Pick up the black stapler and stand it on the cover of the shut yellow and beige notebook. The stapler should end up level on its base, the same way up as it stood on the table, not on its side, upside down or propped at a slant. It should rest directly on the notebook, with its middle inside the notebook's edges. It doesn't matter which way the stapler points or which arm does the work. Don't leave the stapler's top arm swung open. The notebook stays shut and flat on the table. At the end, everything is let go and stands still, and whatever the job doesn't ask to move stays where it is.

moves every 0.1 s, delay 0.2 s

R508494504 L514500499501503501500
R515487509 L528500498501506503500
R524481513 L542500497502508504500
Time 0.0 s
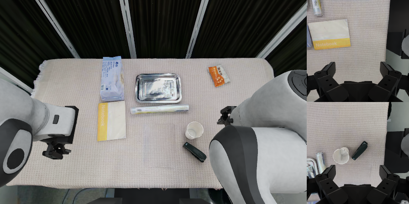C567 R553634276498600499497499400085e554551158 L429636278501600499500499400085e427551160

R531478515 L551500496502508504500
R535478516 L555500495502506503500
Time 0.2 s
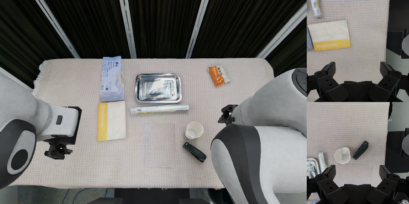C567 R554632278497600501497501400085e554551159 L433636278498600499495499400085e426551160

R528485513497499499500 L541500495502504502500
R527486513496499499500 L540500496501503501500
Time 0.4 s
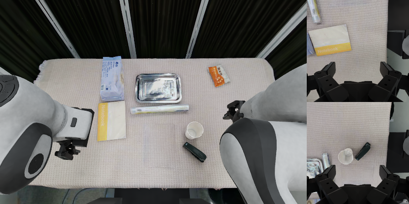C567 R558628280497600502496502400085e554550159 L441636277496600500491500400085e426551160

R528486514496499498500 L541500496501504501500
R531483515496498498500 L547500496501504501500
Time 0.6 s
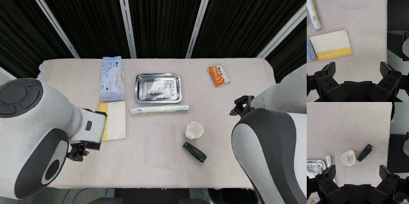C567 R561625282496600502496502400085e554549161 L447636276494600501488500401085e426551160

R527487513496498498500 L539501498501503501500
R528485513496499499500 L542502498500503501500
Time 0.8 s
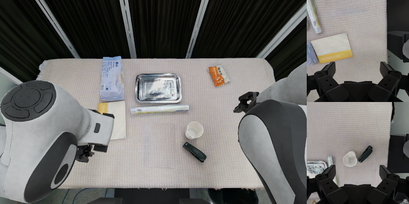C567 R564622284497600502496502400085e554548163 L452635276493600502485501401085e426551160

R529485514496499499500 L545504499500504501500
R532482515496499499500 L551505499500504502500
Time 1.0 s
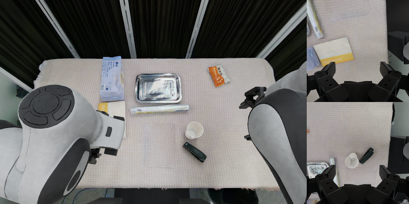C567 R567620285497600502496502400085e554548165 L457635275492600504483502401085e426551160

R528486512497499498500 L542505500499503501500
R529485513497499498500 L544506499499504501500
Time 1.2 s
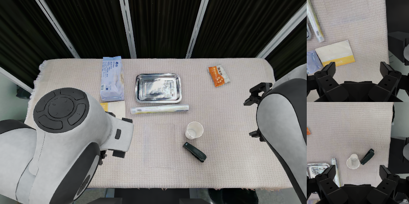C567 R570618287496600502496502400085e554547167 L461634275491600505481503402085e426550161

R529485513496498498500 L546507499499504501500
R532482515496498499500 L551507499499504501500
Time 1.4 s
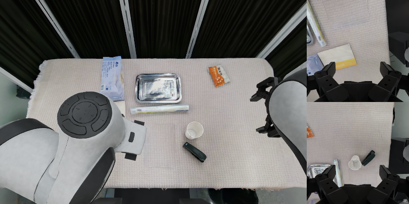C567 R574614289497600502496502400085e555546170 L469635274489599506478503403085e427549163

R527486512496498499500 L543507499499503501500
R529485513496499499500 L545507498498503501500
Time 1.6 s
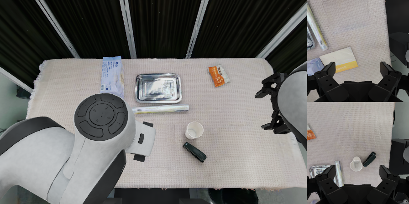C567 R577612291497600502496502400085e555545172 L474635274488599507475504403085e427548165

R530485514496499498500 L546508498498504501500
R532482515497499498500 L551509498499504502500
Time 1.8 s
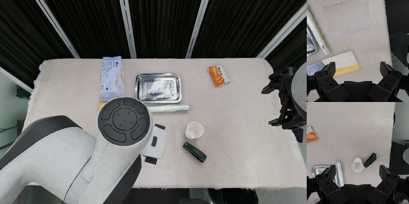C567 R580609293496600502496502400085e556545175 L480635273487599507473504404085e428547168

R527486512497499498500 L542508499499503501500
R520492508496499499500 L543510499499504502500
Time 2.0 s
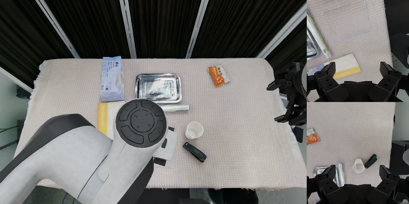C567 R583606295497600502496502400085e556544177 L486636273487599508470504405085e430546170

R513498504496499499500 L544511500499504503500
R508502501496498499500 L548512500500505503500
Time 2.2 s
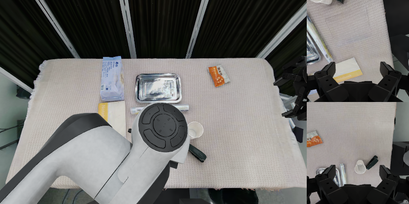C567 R586604296497600502496502400085e556544179 L491637272486599508469503405085e431546173

R507503500497498499500 L539511501500504503500
R506502499497498499500 L540513501500504504500
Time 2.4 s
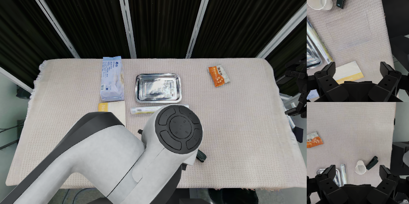C567 R587604297497600502496501400085e556543181 L498638272486599508466503406085e433545177

R506502499497499499500 L541514502501505504500
R506501499498499499500 L547516502501505504500
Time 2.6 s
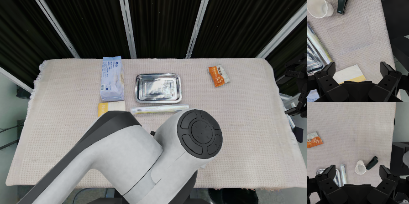C567 R587604297497600501496501400085e556543181 L503639271485599509464503407085e435544180

R506501500 L539514501501504503500
R504501500 L540517501500504503500
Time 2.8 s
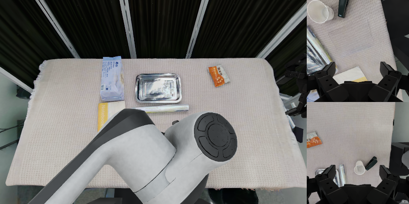C567 R587604297497600500497500400085e556543182 L509640271483598510461503408085e437543185

L541519502500505503500
L546521502501505504500
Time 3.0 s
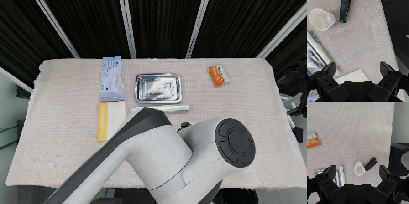C567 R588604297497600499497499400085e557543182 L513641270483598511459503409085e438543188

L538519501500504503500
L540523500500504503500
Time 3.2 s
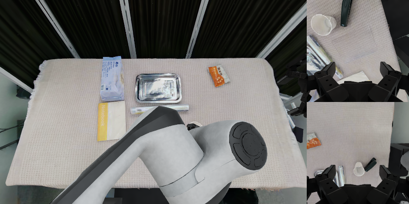C567 R589604297497600499497499400085e557543183 L519644270481597513456503410085e441543194

L540526500500505503500
L543529500500505503500
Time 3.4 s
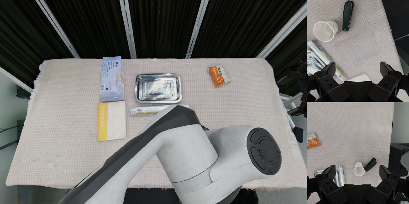C567 R589604297497600499497499400085e557543183 L525646270480597513454503411085e443543200

L536524499499504502500
L535529499499504502500
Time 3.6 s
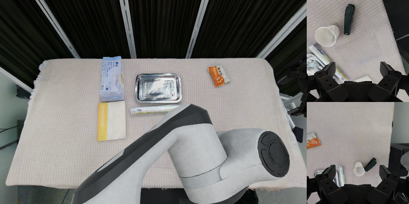C567 R589604297497600499497499400085e557543183 L528648270479597515452503412085e445544204

L533533501500504503500
L535537501501505504500
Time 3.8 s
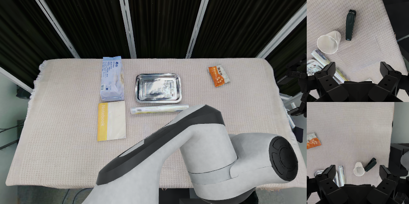C567 R589604297497600499497499400085e557543183 L535653269479597515449502414085e448546212

L529531499500504503500
L527536499500504503500
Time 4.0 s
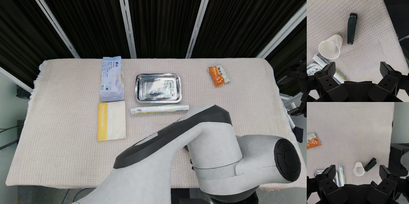C567 R589604297497600499497499400085e557543183 L538657270478596517447503415085e451548217

L523539501500504504500
L521542503501504504500
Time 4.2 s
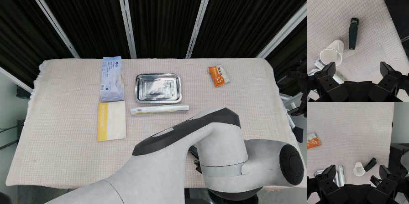C567 R589604297497600499497499400085e557543183 L542661269478596517445502417085e453550221

L518536502501503504500
L514535502501503503500
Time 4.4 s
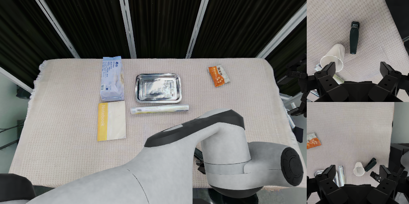C567 R589604297497600499497499400085e557543183 L544665269477596518443502418085e456552225

L511531503501503503500
L508527504502503502500
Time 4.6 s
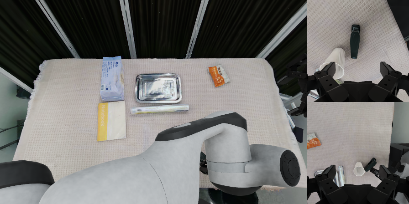C567 R589604297497600499497499400085e557543183 L547672268475595518441500419085e460556230

L507524504502502502500
L507521503
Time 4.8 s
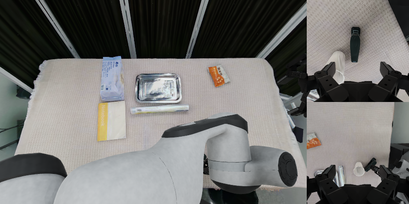C567 R589604297497600499497499400085e557543183 L547675268475595519440499420085e461557231

L507518503502501501500
L507516503
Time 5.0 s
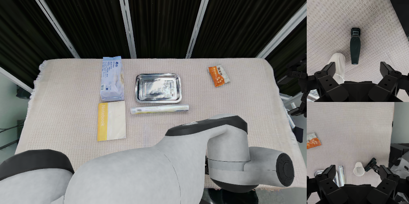C567 R589604297497600499497499400085e557543183 L548678268474595519439499421085e463559233

L507515503502502500500
L506515503
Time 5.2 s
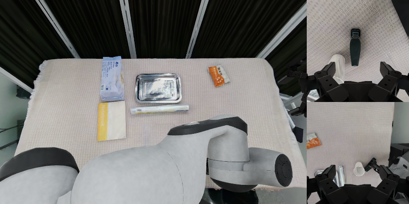C567 R589604297497600499497499400085e557543183 L548679268473594519438499421085e463560234

L506516503
L505513503
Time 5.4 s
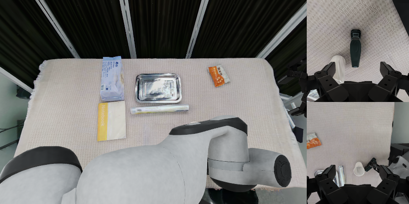C567 R589604297497600499497499400085e557543183 L548681268473594520437499422085e464561234

L505511502
L505508502
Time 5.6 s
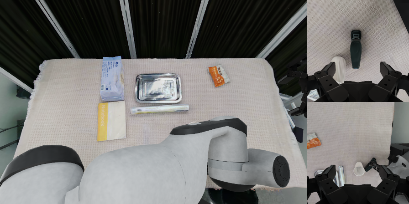C567 R589604297497600499497499400085e557543183 L548682269473594520437499422085e465561235

L505506503
L505506503
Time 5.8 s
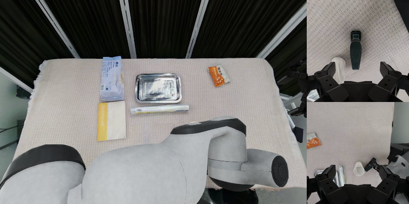C567 R589604297497600499497499400085e557543183 L548683268473594520437499422085e465562235

L505506503
L504506502
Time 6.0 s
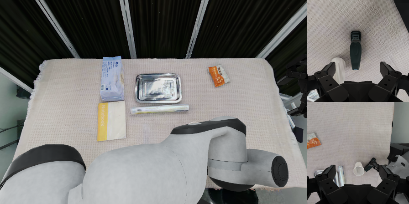C567 R589604297497600499498499400085e557543182 L548683269473594520437499422085e465562235

L503505501
L502503501
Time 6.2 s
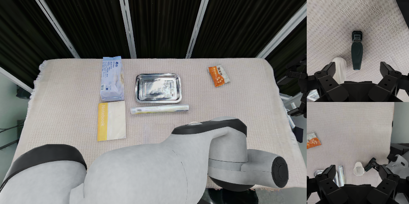C567 R588604297497600499498499400085e557543182 L549684269474594521437500422085e466562235

hold
hold
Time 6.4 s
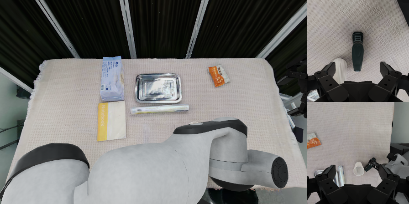C567 R588604297497600499498499400085e557543182 L549685269474594521437500422085e466563236

L499498500
L499498500
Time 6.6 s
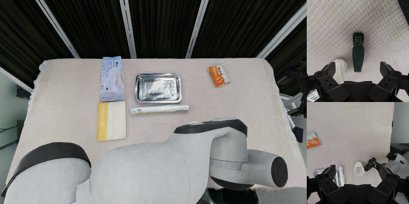C567 R588604297497600499498499400085e557543182 L550685269474594521437500422085e466563236

L499498499
L499498499
L499498499
L499498499
L499498499
L499498500
L499498500
L498498500
L498498500
L498498500
L498499500
L498499499
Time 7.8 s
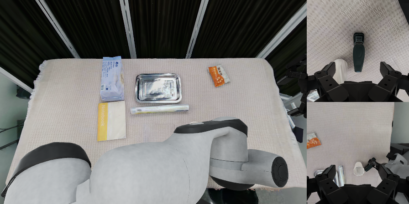C567 R588604297497600499498499400085e557543182 L550685269474594521437500422085e466563236

L498500499
L498501499
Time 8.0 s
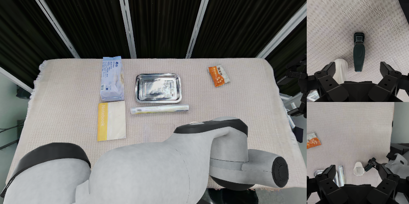C567 R588604297497600499498499400085e557543182 L550684269474594522437500422085e466563236

L498501499
L493515502499501501471
L489527506499501501471
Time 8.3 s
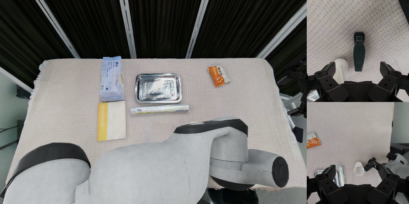C567 R588604297497600499497499400085e557543182 L550684269474594522437501422085e466563236

L489532508500501501474
L491536509499501500489
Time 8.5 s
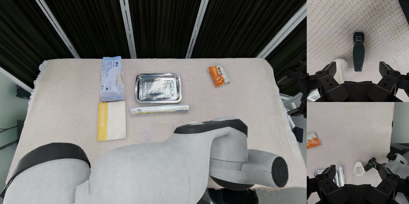C567 R588604297497600499497499400085e557543182 L548686270473594522437500422068e466563236

L494536508
L497533506
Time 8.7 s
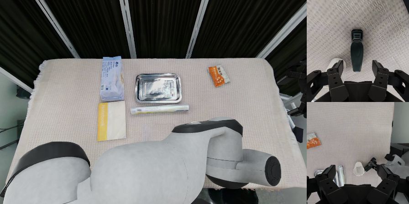C567 R588604297497600499497499400085e557543182 L546690271472594522436499423056e466564237

L499529505
L501524504
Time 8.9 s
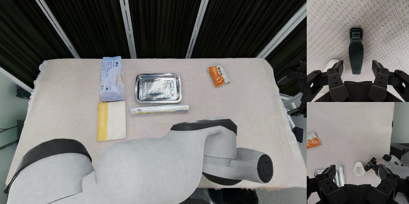C567 R588604297497600499497499400085e557543182 L544694272472594522436499423056e467565239

L502520503
L503516503
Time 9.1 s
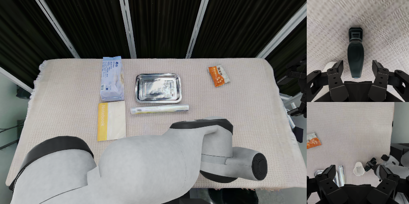C567 R588604297497600499497499400085e557543182 L543697273472594521436498423056e467566240

L503515503
L503515503
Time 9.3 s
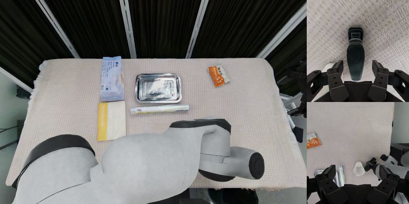C567 R588604297497600499497499400085e557543182 L543698273472594521436498423056e468567240

L502517503
L502516502
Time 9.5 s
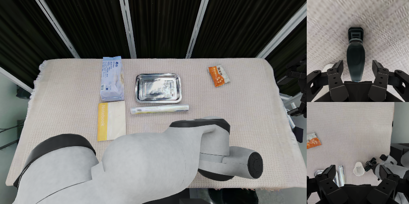C567 R588604297497600499497499400085e557543182 L543699273472594521436498423056e468567241

L503515501
L504512501
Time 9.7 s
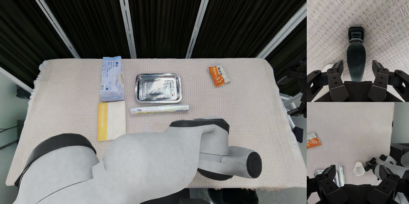C567 R588604297497600499497499400085e557543182 L543700274472594521436498423056e468568241

L504511501
L504510501
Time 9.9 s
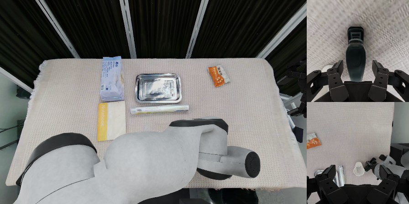C567 R588604297497600499497499400085e557543182 L542701274472594521436498423056e468568241

L504509501
L504509501
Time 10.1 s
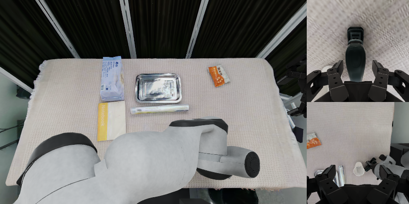C567 R588604297497600499497499400085e557543182 L543701274473594521436499423056e468568242

L503507501
L503504501
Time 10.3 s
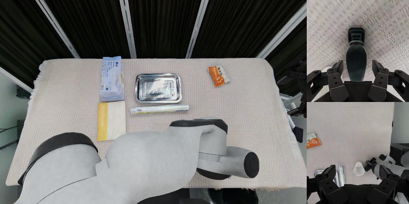C567 R588604297497600499497499400085e557543182 L543702274473594521436499423056e469569242

L503500502
L503498503501501500460
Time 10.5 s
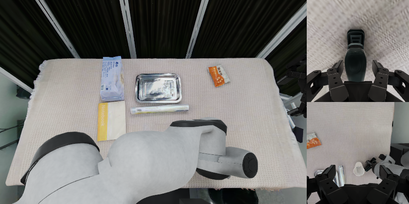C567 R588604297497600499497499400085e557543182 L543704273473594521436499423056e469570242

L503497503501501500460
L502498501500501500460
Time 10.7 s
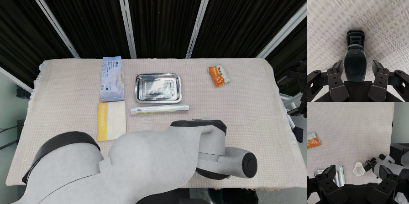C567 R588604297497600499497499400085e557543182 L543704274473594521436499423053e469570242

L500499500500500500461
L499500500500500500473
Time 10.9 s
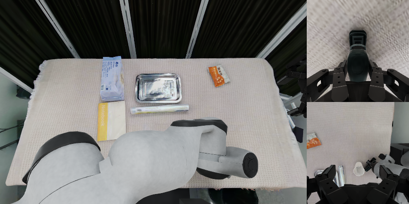C567 R588604297497600499497499400085e557543182 L544703274474594522436500423033e469570242

L499500500500500500473
L499500500500500500473
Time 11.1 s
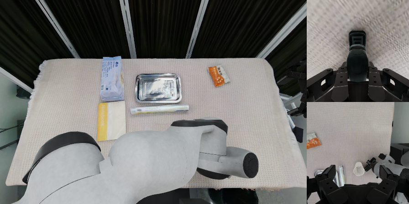C567 R588604297497600499497499400085e557543182 L544703274474594522436500423027e469570242

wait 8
L499491498
L499482496
L493467493
L488451490
L473448489
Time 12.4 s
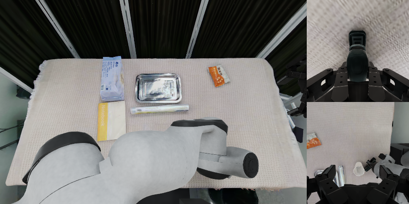C567 R588604297497600499497499400085e557543182 L544703274474594522436500423027e469569242

L457451490
L445459491
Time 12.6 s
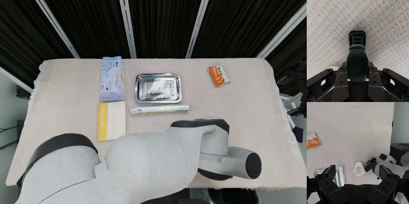C567 R588604297497600499497499400085e557543182 L544697274475594522436502423027e467566239

L438471493
L437481495
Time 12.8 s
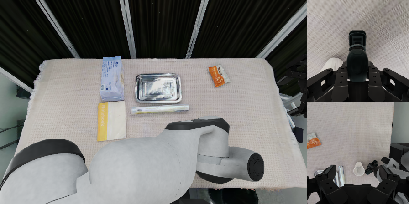C567 R588604297497600499497499400085e557543182 L541692273475594523436502423027e464562237

L438487495
L454491494
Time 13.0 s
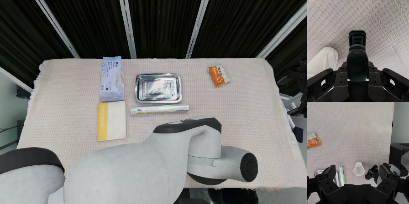C567 R588604297497600499497499400085e557543182 L531688274474594523436501423027e458556232

L455491496
L456491499
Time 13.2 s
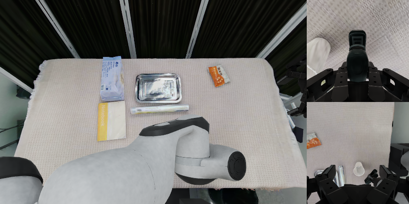C567 R588604297497600499497499400085e557543182 L525688274473594523436501423027e455554229

L451492502
L460492502
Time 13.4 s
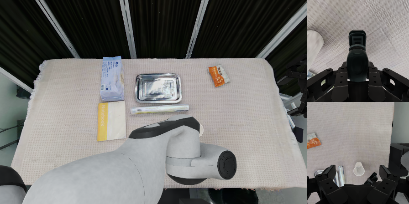C567 R588604297497600499497499400085e557543182 L518688275473594523436501423027e452552227

L458492505
L457491508
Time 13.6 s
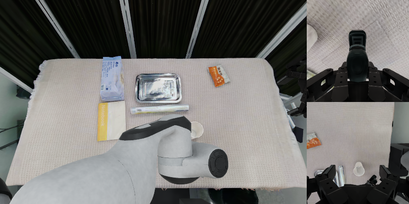C567 R588604297497600499497499400085e557543182 L512688276473594522436500423027e450550225

L453492511
L462492507
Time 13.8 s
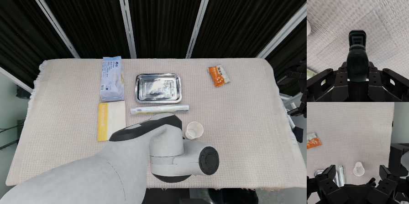C567 R588604297497600499497499400085e557543182 L507688278473594522436500423027e448549223

L460492509
L459492511
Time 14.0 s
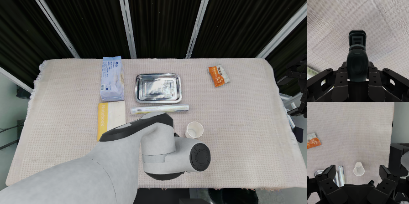C567 R588604297497600499497499400085e557543182 L501688280473594522436500423027e446548221

L456492514
L464492511
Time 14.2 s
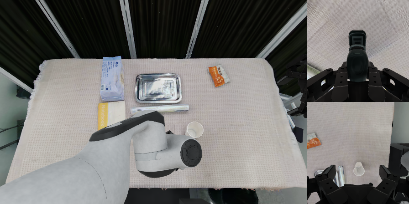C567 R588604297497600499497499400085e557543182 L497688282473594522436500423027e445547220

L463492513
L462493515
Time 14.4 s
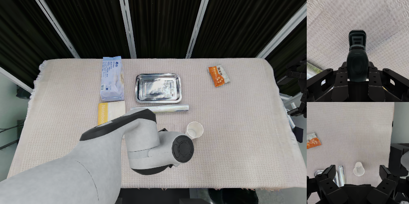C567 R588604297497600499497499400085e557543182 L491688285473594521436500423027e443547219

L458493519
L466493515
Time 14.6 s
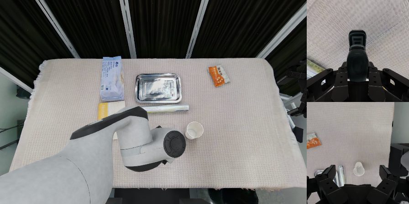C567 R588604297497600499497499400085e557543182 L487688287474594521437499423027e442546219

L464493517
L463493519
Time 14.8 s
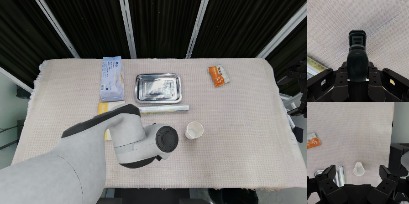C567 R588604297497600499497499400085e557543182 L481688290474594520437499422027e441546219

L459493522
L466493516
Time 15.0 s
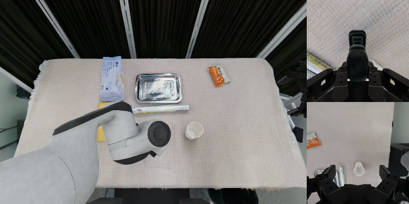C567 R588604297497600499497499400085e557543182 L478688292474594520437499422027e440546219

L465494517
L464495518
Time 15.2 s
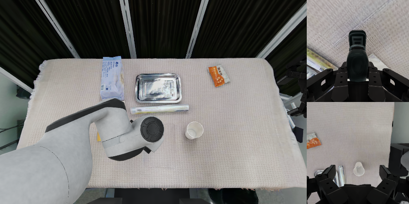C567 R588604297497600499497499400085e557543182 L471687297474594520437499422027e438546220

L460496521
L468496516
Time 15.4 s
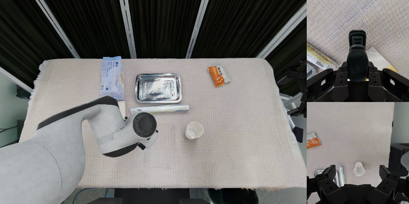C567 R588604297497600499497499400085e557543182 L467687299474594521437500422027e437546220

L467499518
L466501519
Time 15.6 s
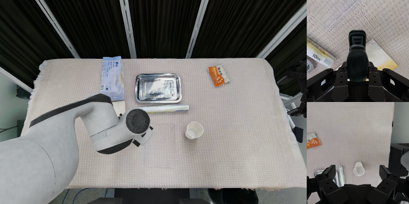C567 R588604297497600499497499400085e557543182 L461687303473594521437500422027e436546221

L466503521
L472504519
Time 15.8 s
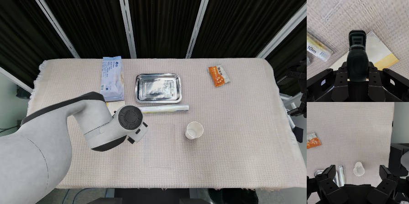C567 R588604297497600499497499400085e557543182 L457687305473594522437500422027e435546221

L476508518
L481510518
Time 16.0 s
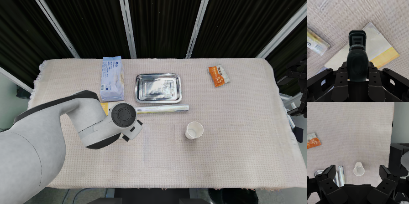C567 R588604297497600499497499400085e557543182 L451687307473594522437500422027e433546222

L485511517
L487510516
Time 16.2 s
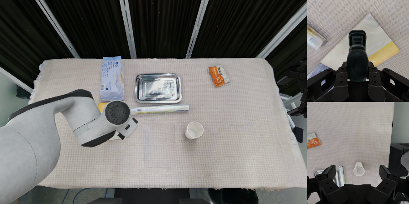C567 R588604297497600499497499400085e557543182 L448688309473594522437500422027e432547224

L489509515
L491507513
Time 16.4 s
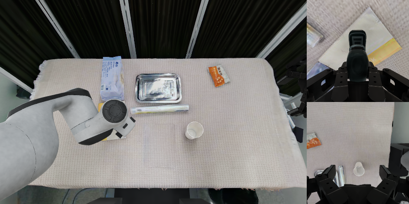C567 R588604297497600499497499400085e557543182 L446689310473594522437500422027e432547225

L492505512
L492504511
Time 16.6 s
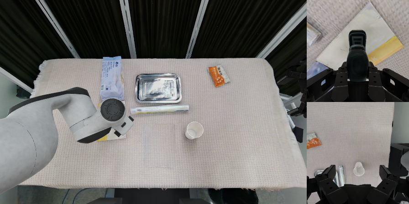C567 R588604297497600499497499400085e557543182 L444691312473594521437500422027e431548228

L492504511
L492504511
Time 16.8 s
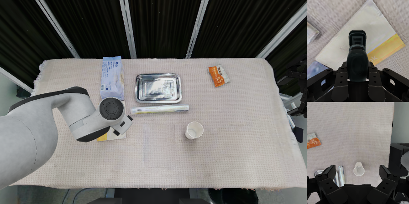C567 R588604297497600499497499400085e557543182 L443692312473594521437499422027e431549229

L494503510
L496502508
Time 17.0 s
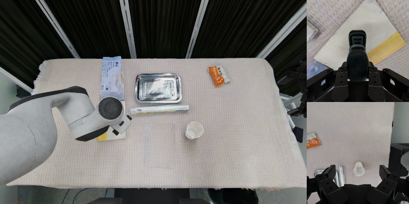C567 R588604297497600499497499400085e557543182 L442692313473594521437499423027e431549230

L498501507
L499500506
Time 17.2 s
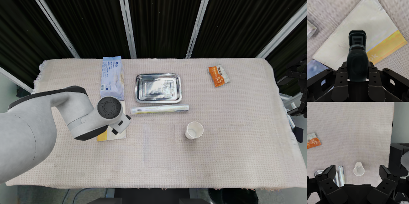C567 R588604297497600499497499400085e557543182 L441693314473594521437499422027e430549230

L499499506
L499499506
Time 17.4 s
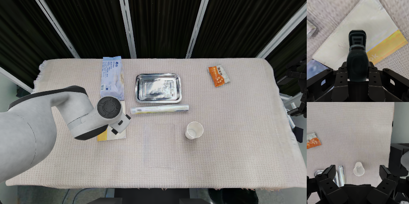C567 R588604297497600499497499400085e557543182 L441693314473594521437499423027e430549231

L499499505
L500500504
hold
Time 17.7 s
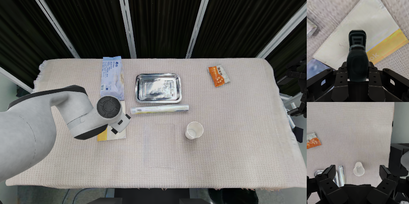C567 R588604297497600499497499400085e557543182 L441693315474594522437500423027e430549231

hold
L502500499
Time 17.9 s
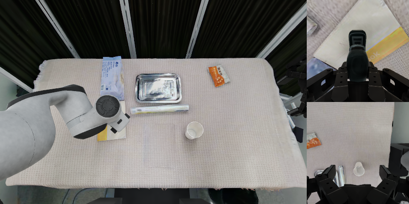C567 R588604297497600499497499400085e557543182 L441693315474594522436500423027e430550231

hold
hold
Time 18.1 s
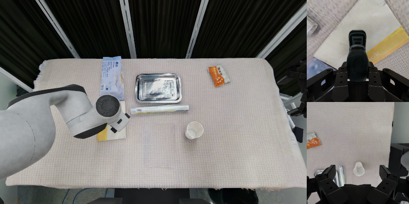C567 R588604297497600499497499400085e557543182 L441693315474594522436500423027e430550231

hold
hold
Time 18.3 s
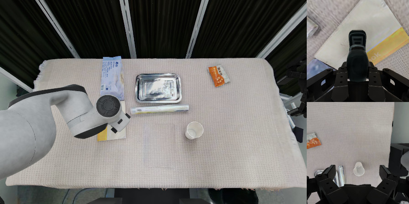C567 R588604297497600499497499400085e557543182 L441693315474594522436500423027e430550232

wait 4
L500502499
L500505499
L500507499
L500510499
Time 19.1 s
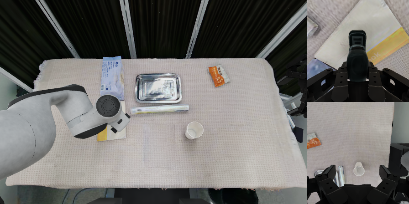C567 R588604297497600499497499400085e557543182 L441693315474594522435500424027e430550232

L500512499
L500513500
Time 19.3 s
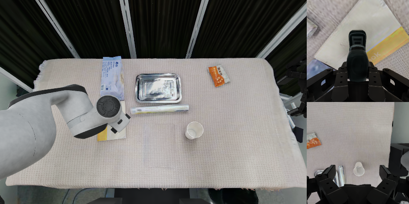C567 R588604297497600499497499400085e557543182 L441694315474594522434499424027e430550232

L500514501
L500514503
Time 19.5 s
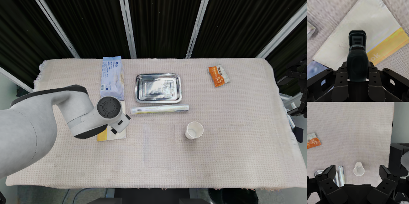C567 R588604297497600499497499400085e557543182 L441695314473594522434499425027e430550233

L501513504
L501513504
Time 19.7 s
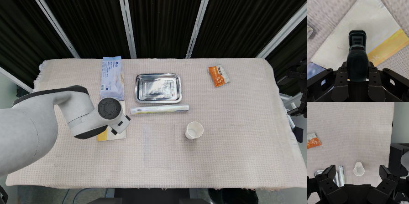C567 R588604297497600499497499400085e557543182 L441696314473594522434499425027e429551234

L502513504
L502510504
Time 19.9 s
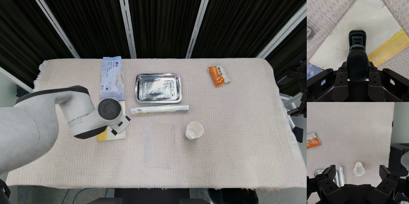C567 R588604297497600499497499400085e557543182 L441698314474594521434499425027e429552235

L502510503
L502509503
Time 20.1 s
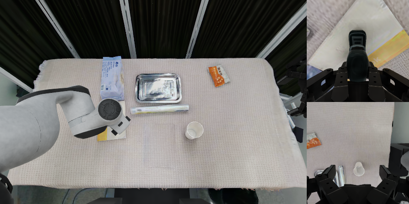C567 R588604297497600499497499400085e557543182 L441699314474594521434499424027e429552236

L503509503
L503509503
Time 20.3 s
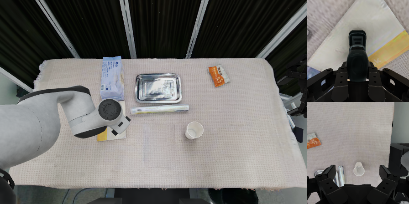C567 R588604297497600499497499400085e557543182 L440700314474594521434499424027e429553237

L503509503
L503508503
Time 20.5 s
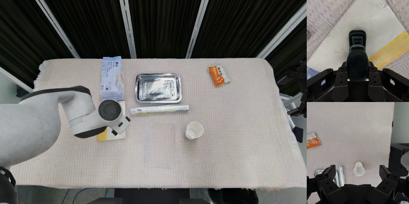C567 R588604297497600499497499400085e557543182 L440700314474594521435499424027e429553238

L503508503
L503508503
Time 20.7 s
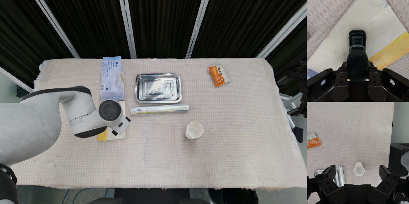C567 R588604297497600499497499400085e557543182 L440701314474594521435499424027e429554239

L503509503
L503511503
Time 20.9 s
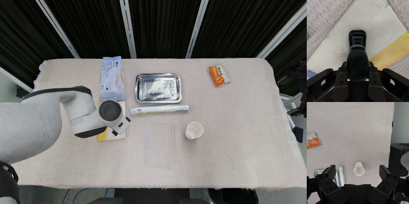C567 R588604297497600499497499400085e557543182 L440702314474594521435499424027e429554239

L503511503
L503510503
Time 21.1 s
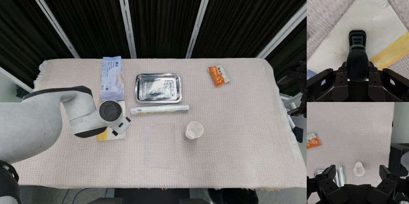C567 R588604297497600499497499400085e557543182 L440702315474594522434499424027e429554239

L500500500500500500490
hold
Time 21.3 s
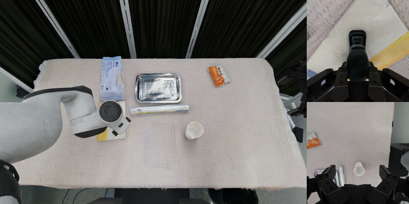C567 R588604297497600499497499400085e557543182 L440702315474594522434499425027e429554239

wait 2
L500499500500500500540
L500499500500500500540
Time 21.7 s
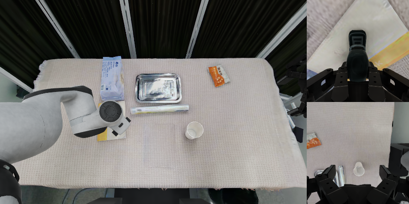C567 R588604297497600499497499400085e557543182 L440702315474594522434499425027e429554239

L500497500500500500540
L501496500500500500540
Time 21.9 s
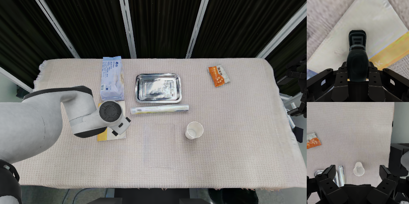C567 R588604297497600499497499400085e557543182 L440702315474594522434499425037e429554239

L501482499500499500537
L501468499500499500525
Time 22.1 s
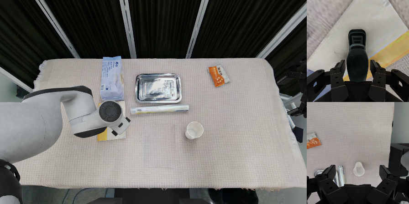C567 R588604297497600499497499400085e557543182 L440702315474594522434499425054e429554239

L501447498500499500513
L500430494
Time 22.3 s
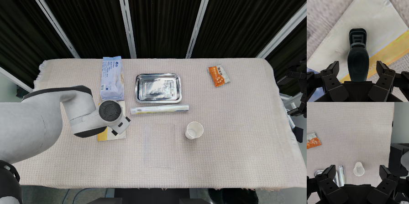C567 R588604297497600499497499400085e557543182 L440701316474594522434499425077e429553238

L498443488
L495462484
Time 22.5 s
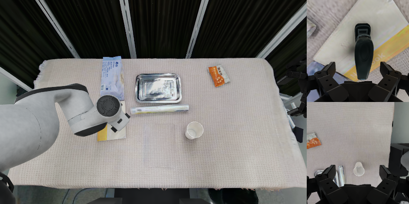C567 R588604297497600499497499400085e557543182 L441694318475594522434500425085e430551234

L494484481
L495500482497498500500
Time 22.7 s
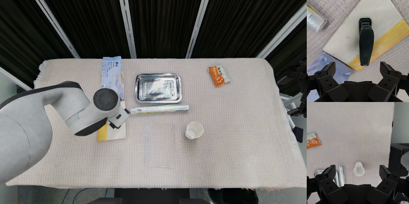C567 R588604297497600499497499400085e557543182 L442682319474593525433501426085e431547225

L496507485496498500500
L497505490497498500500
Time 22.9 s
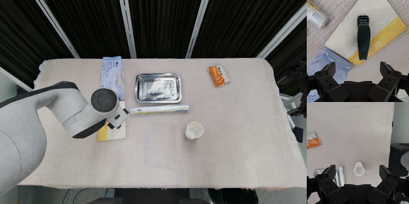C567 R588604297497600499497499400085e557543182 L441681317474593525433501425085e431546222

L499501496
hold
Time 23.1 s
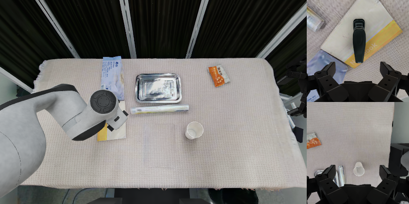C567 R588604297497600499497499400085e557543182 L440682315474594523434500425085e431546222

L501497502
L501497502
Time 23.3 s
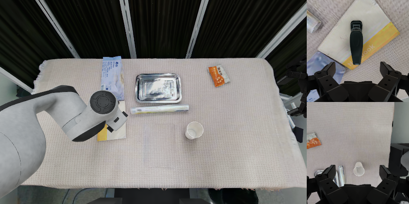C567 R588604297497600499497499400085e557543182 L440683314474594521435499424085e431546222

L500497503
L500497503
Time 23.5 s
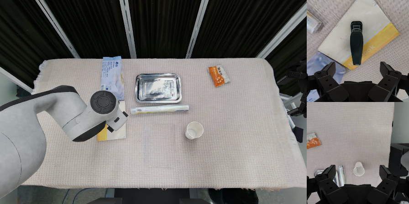C567 R588604297497600499497499400085e557543182 L440683314474594521435499424085e431546221

L500497503
L500498502
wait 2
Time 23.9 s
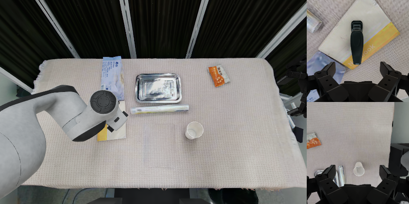C567 R588604297497600499497499400085e557543182 L440683314474594522435499424085e431546221

hold
hold
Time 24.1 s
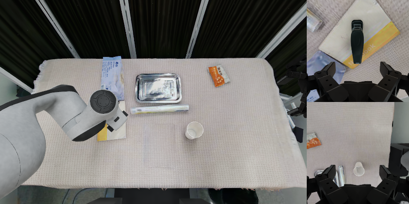C567 R588604297497600499497499400085e557543182 L440682315474594522435499424085e431546221

hold
hold
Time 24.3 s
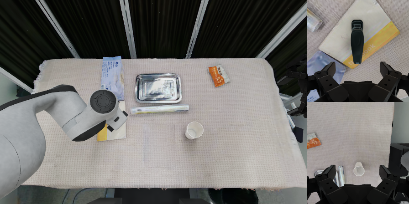C567 R588604297497600499497499400085e557543182 L440682315473594522435499424085e431546221

hold
hold
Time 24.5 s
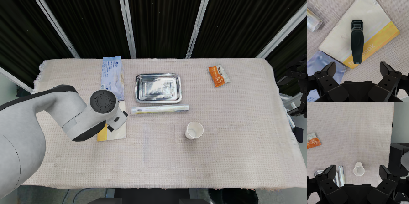C567 R588604297497600499497499400085e557543182 L440682315473594522435499424085e431546221

hold
hold
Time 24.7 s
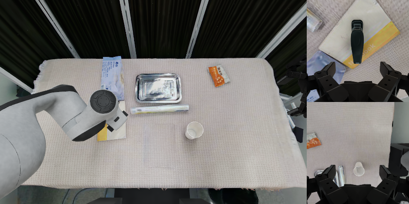C567 R588604297497600499497499400085e557543182 L440682315473594522435499424085e431546221

hold
hold
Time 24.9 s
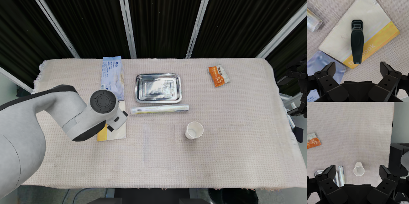C567 R588604297497600499497499400085e557543182 L440682315473594522435499424085e431546221

hold
hold
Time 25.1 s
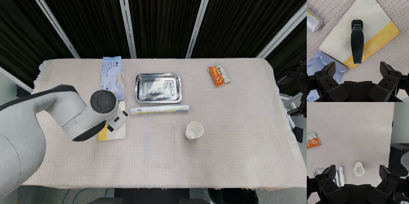C567 R588604297497600499497499400085e557543182 L440682315473594522435499424085e431546221

done
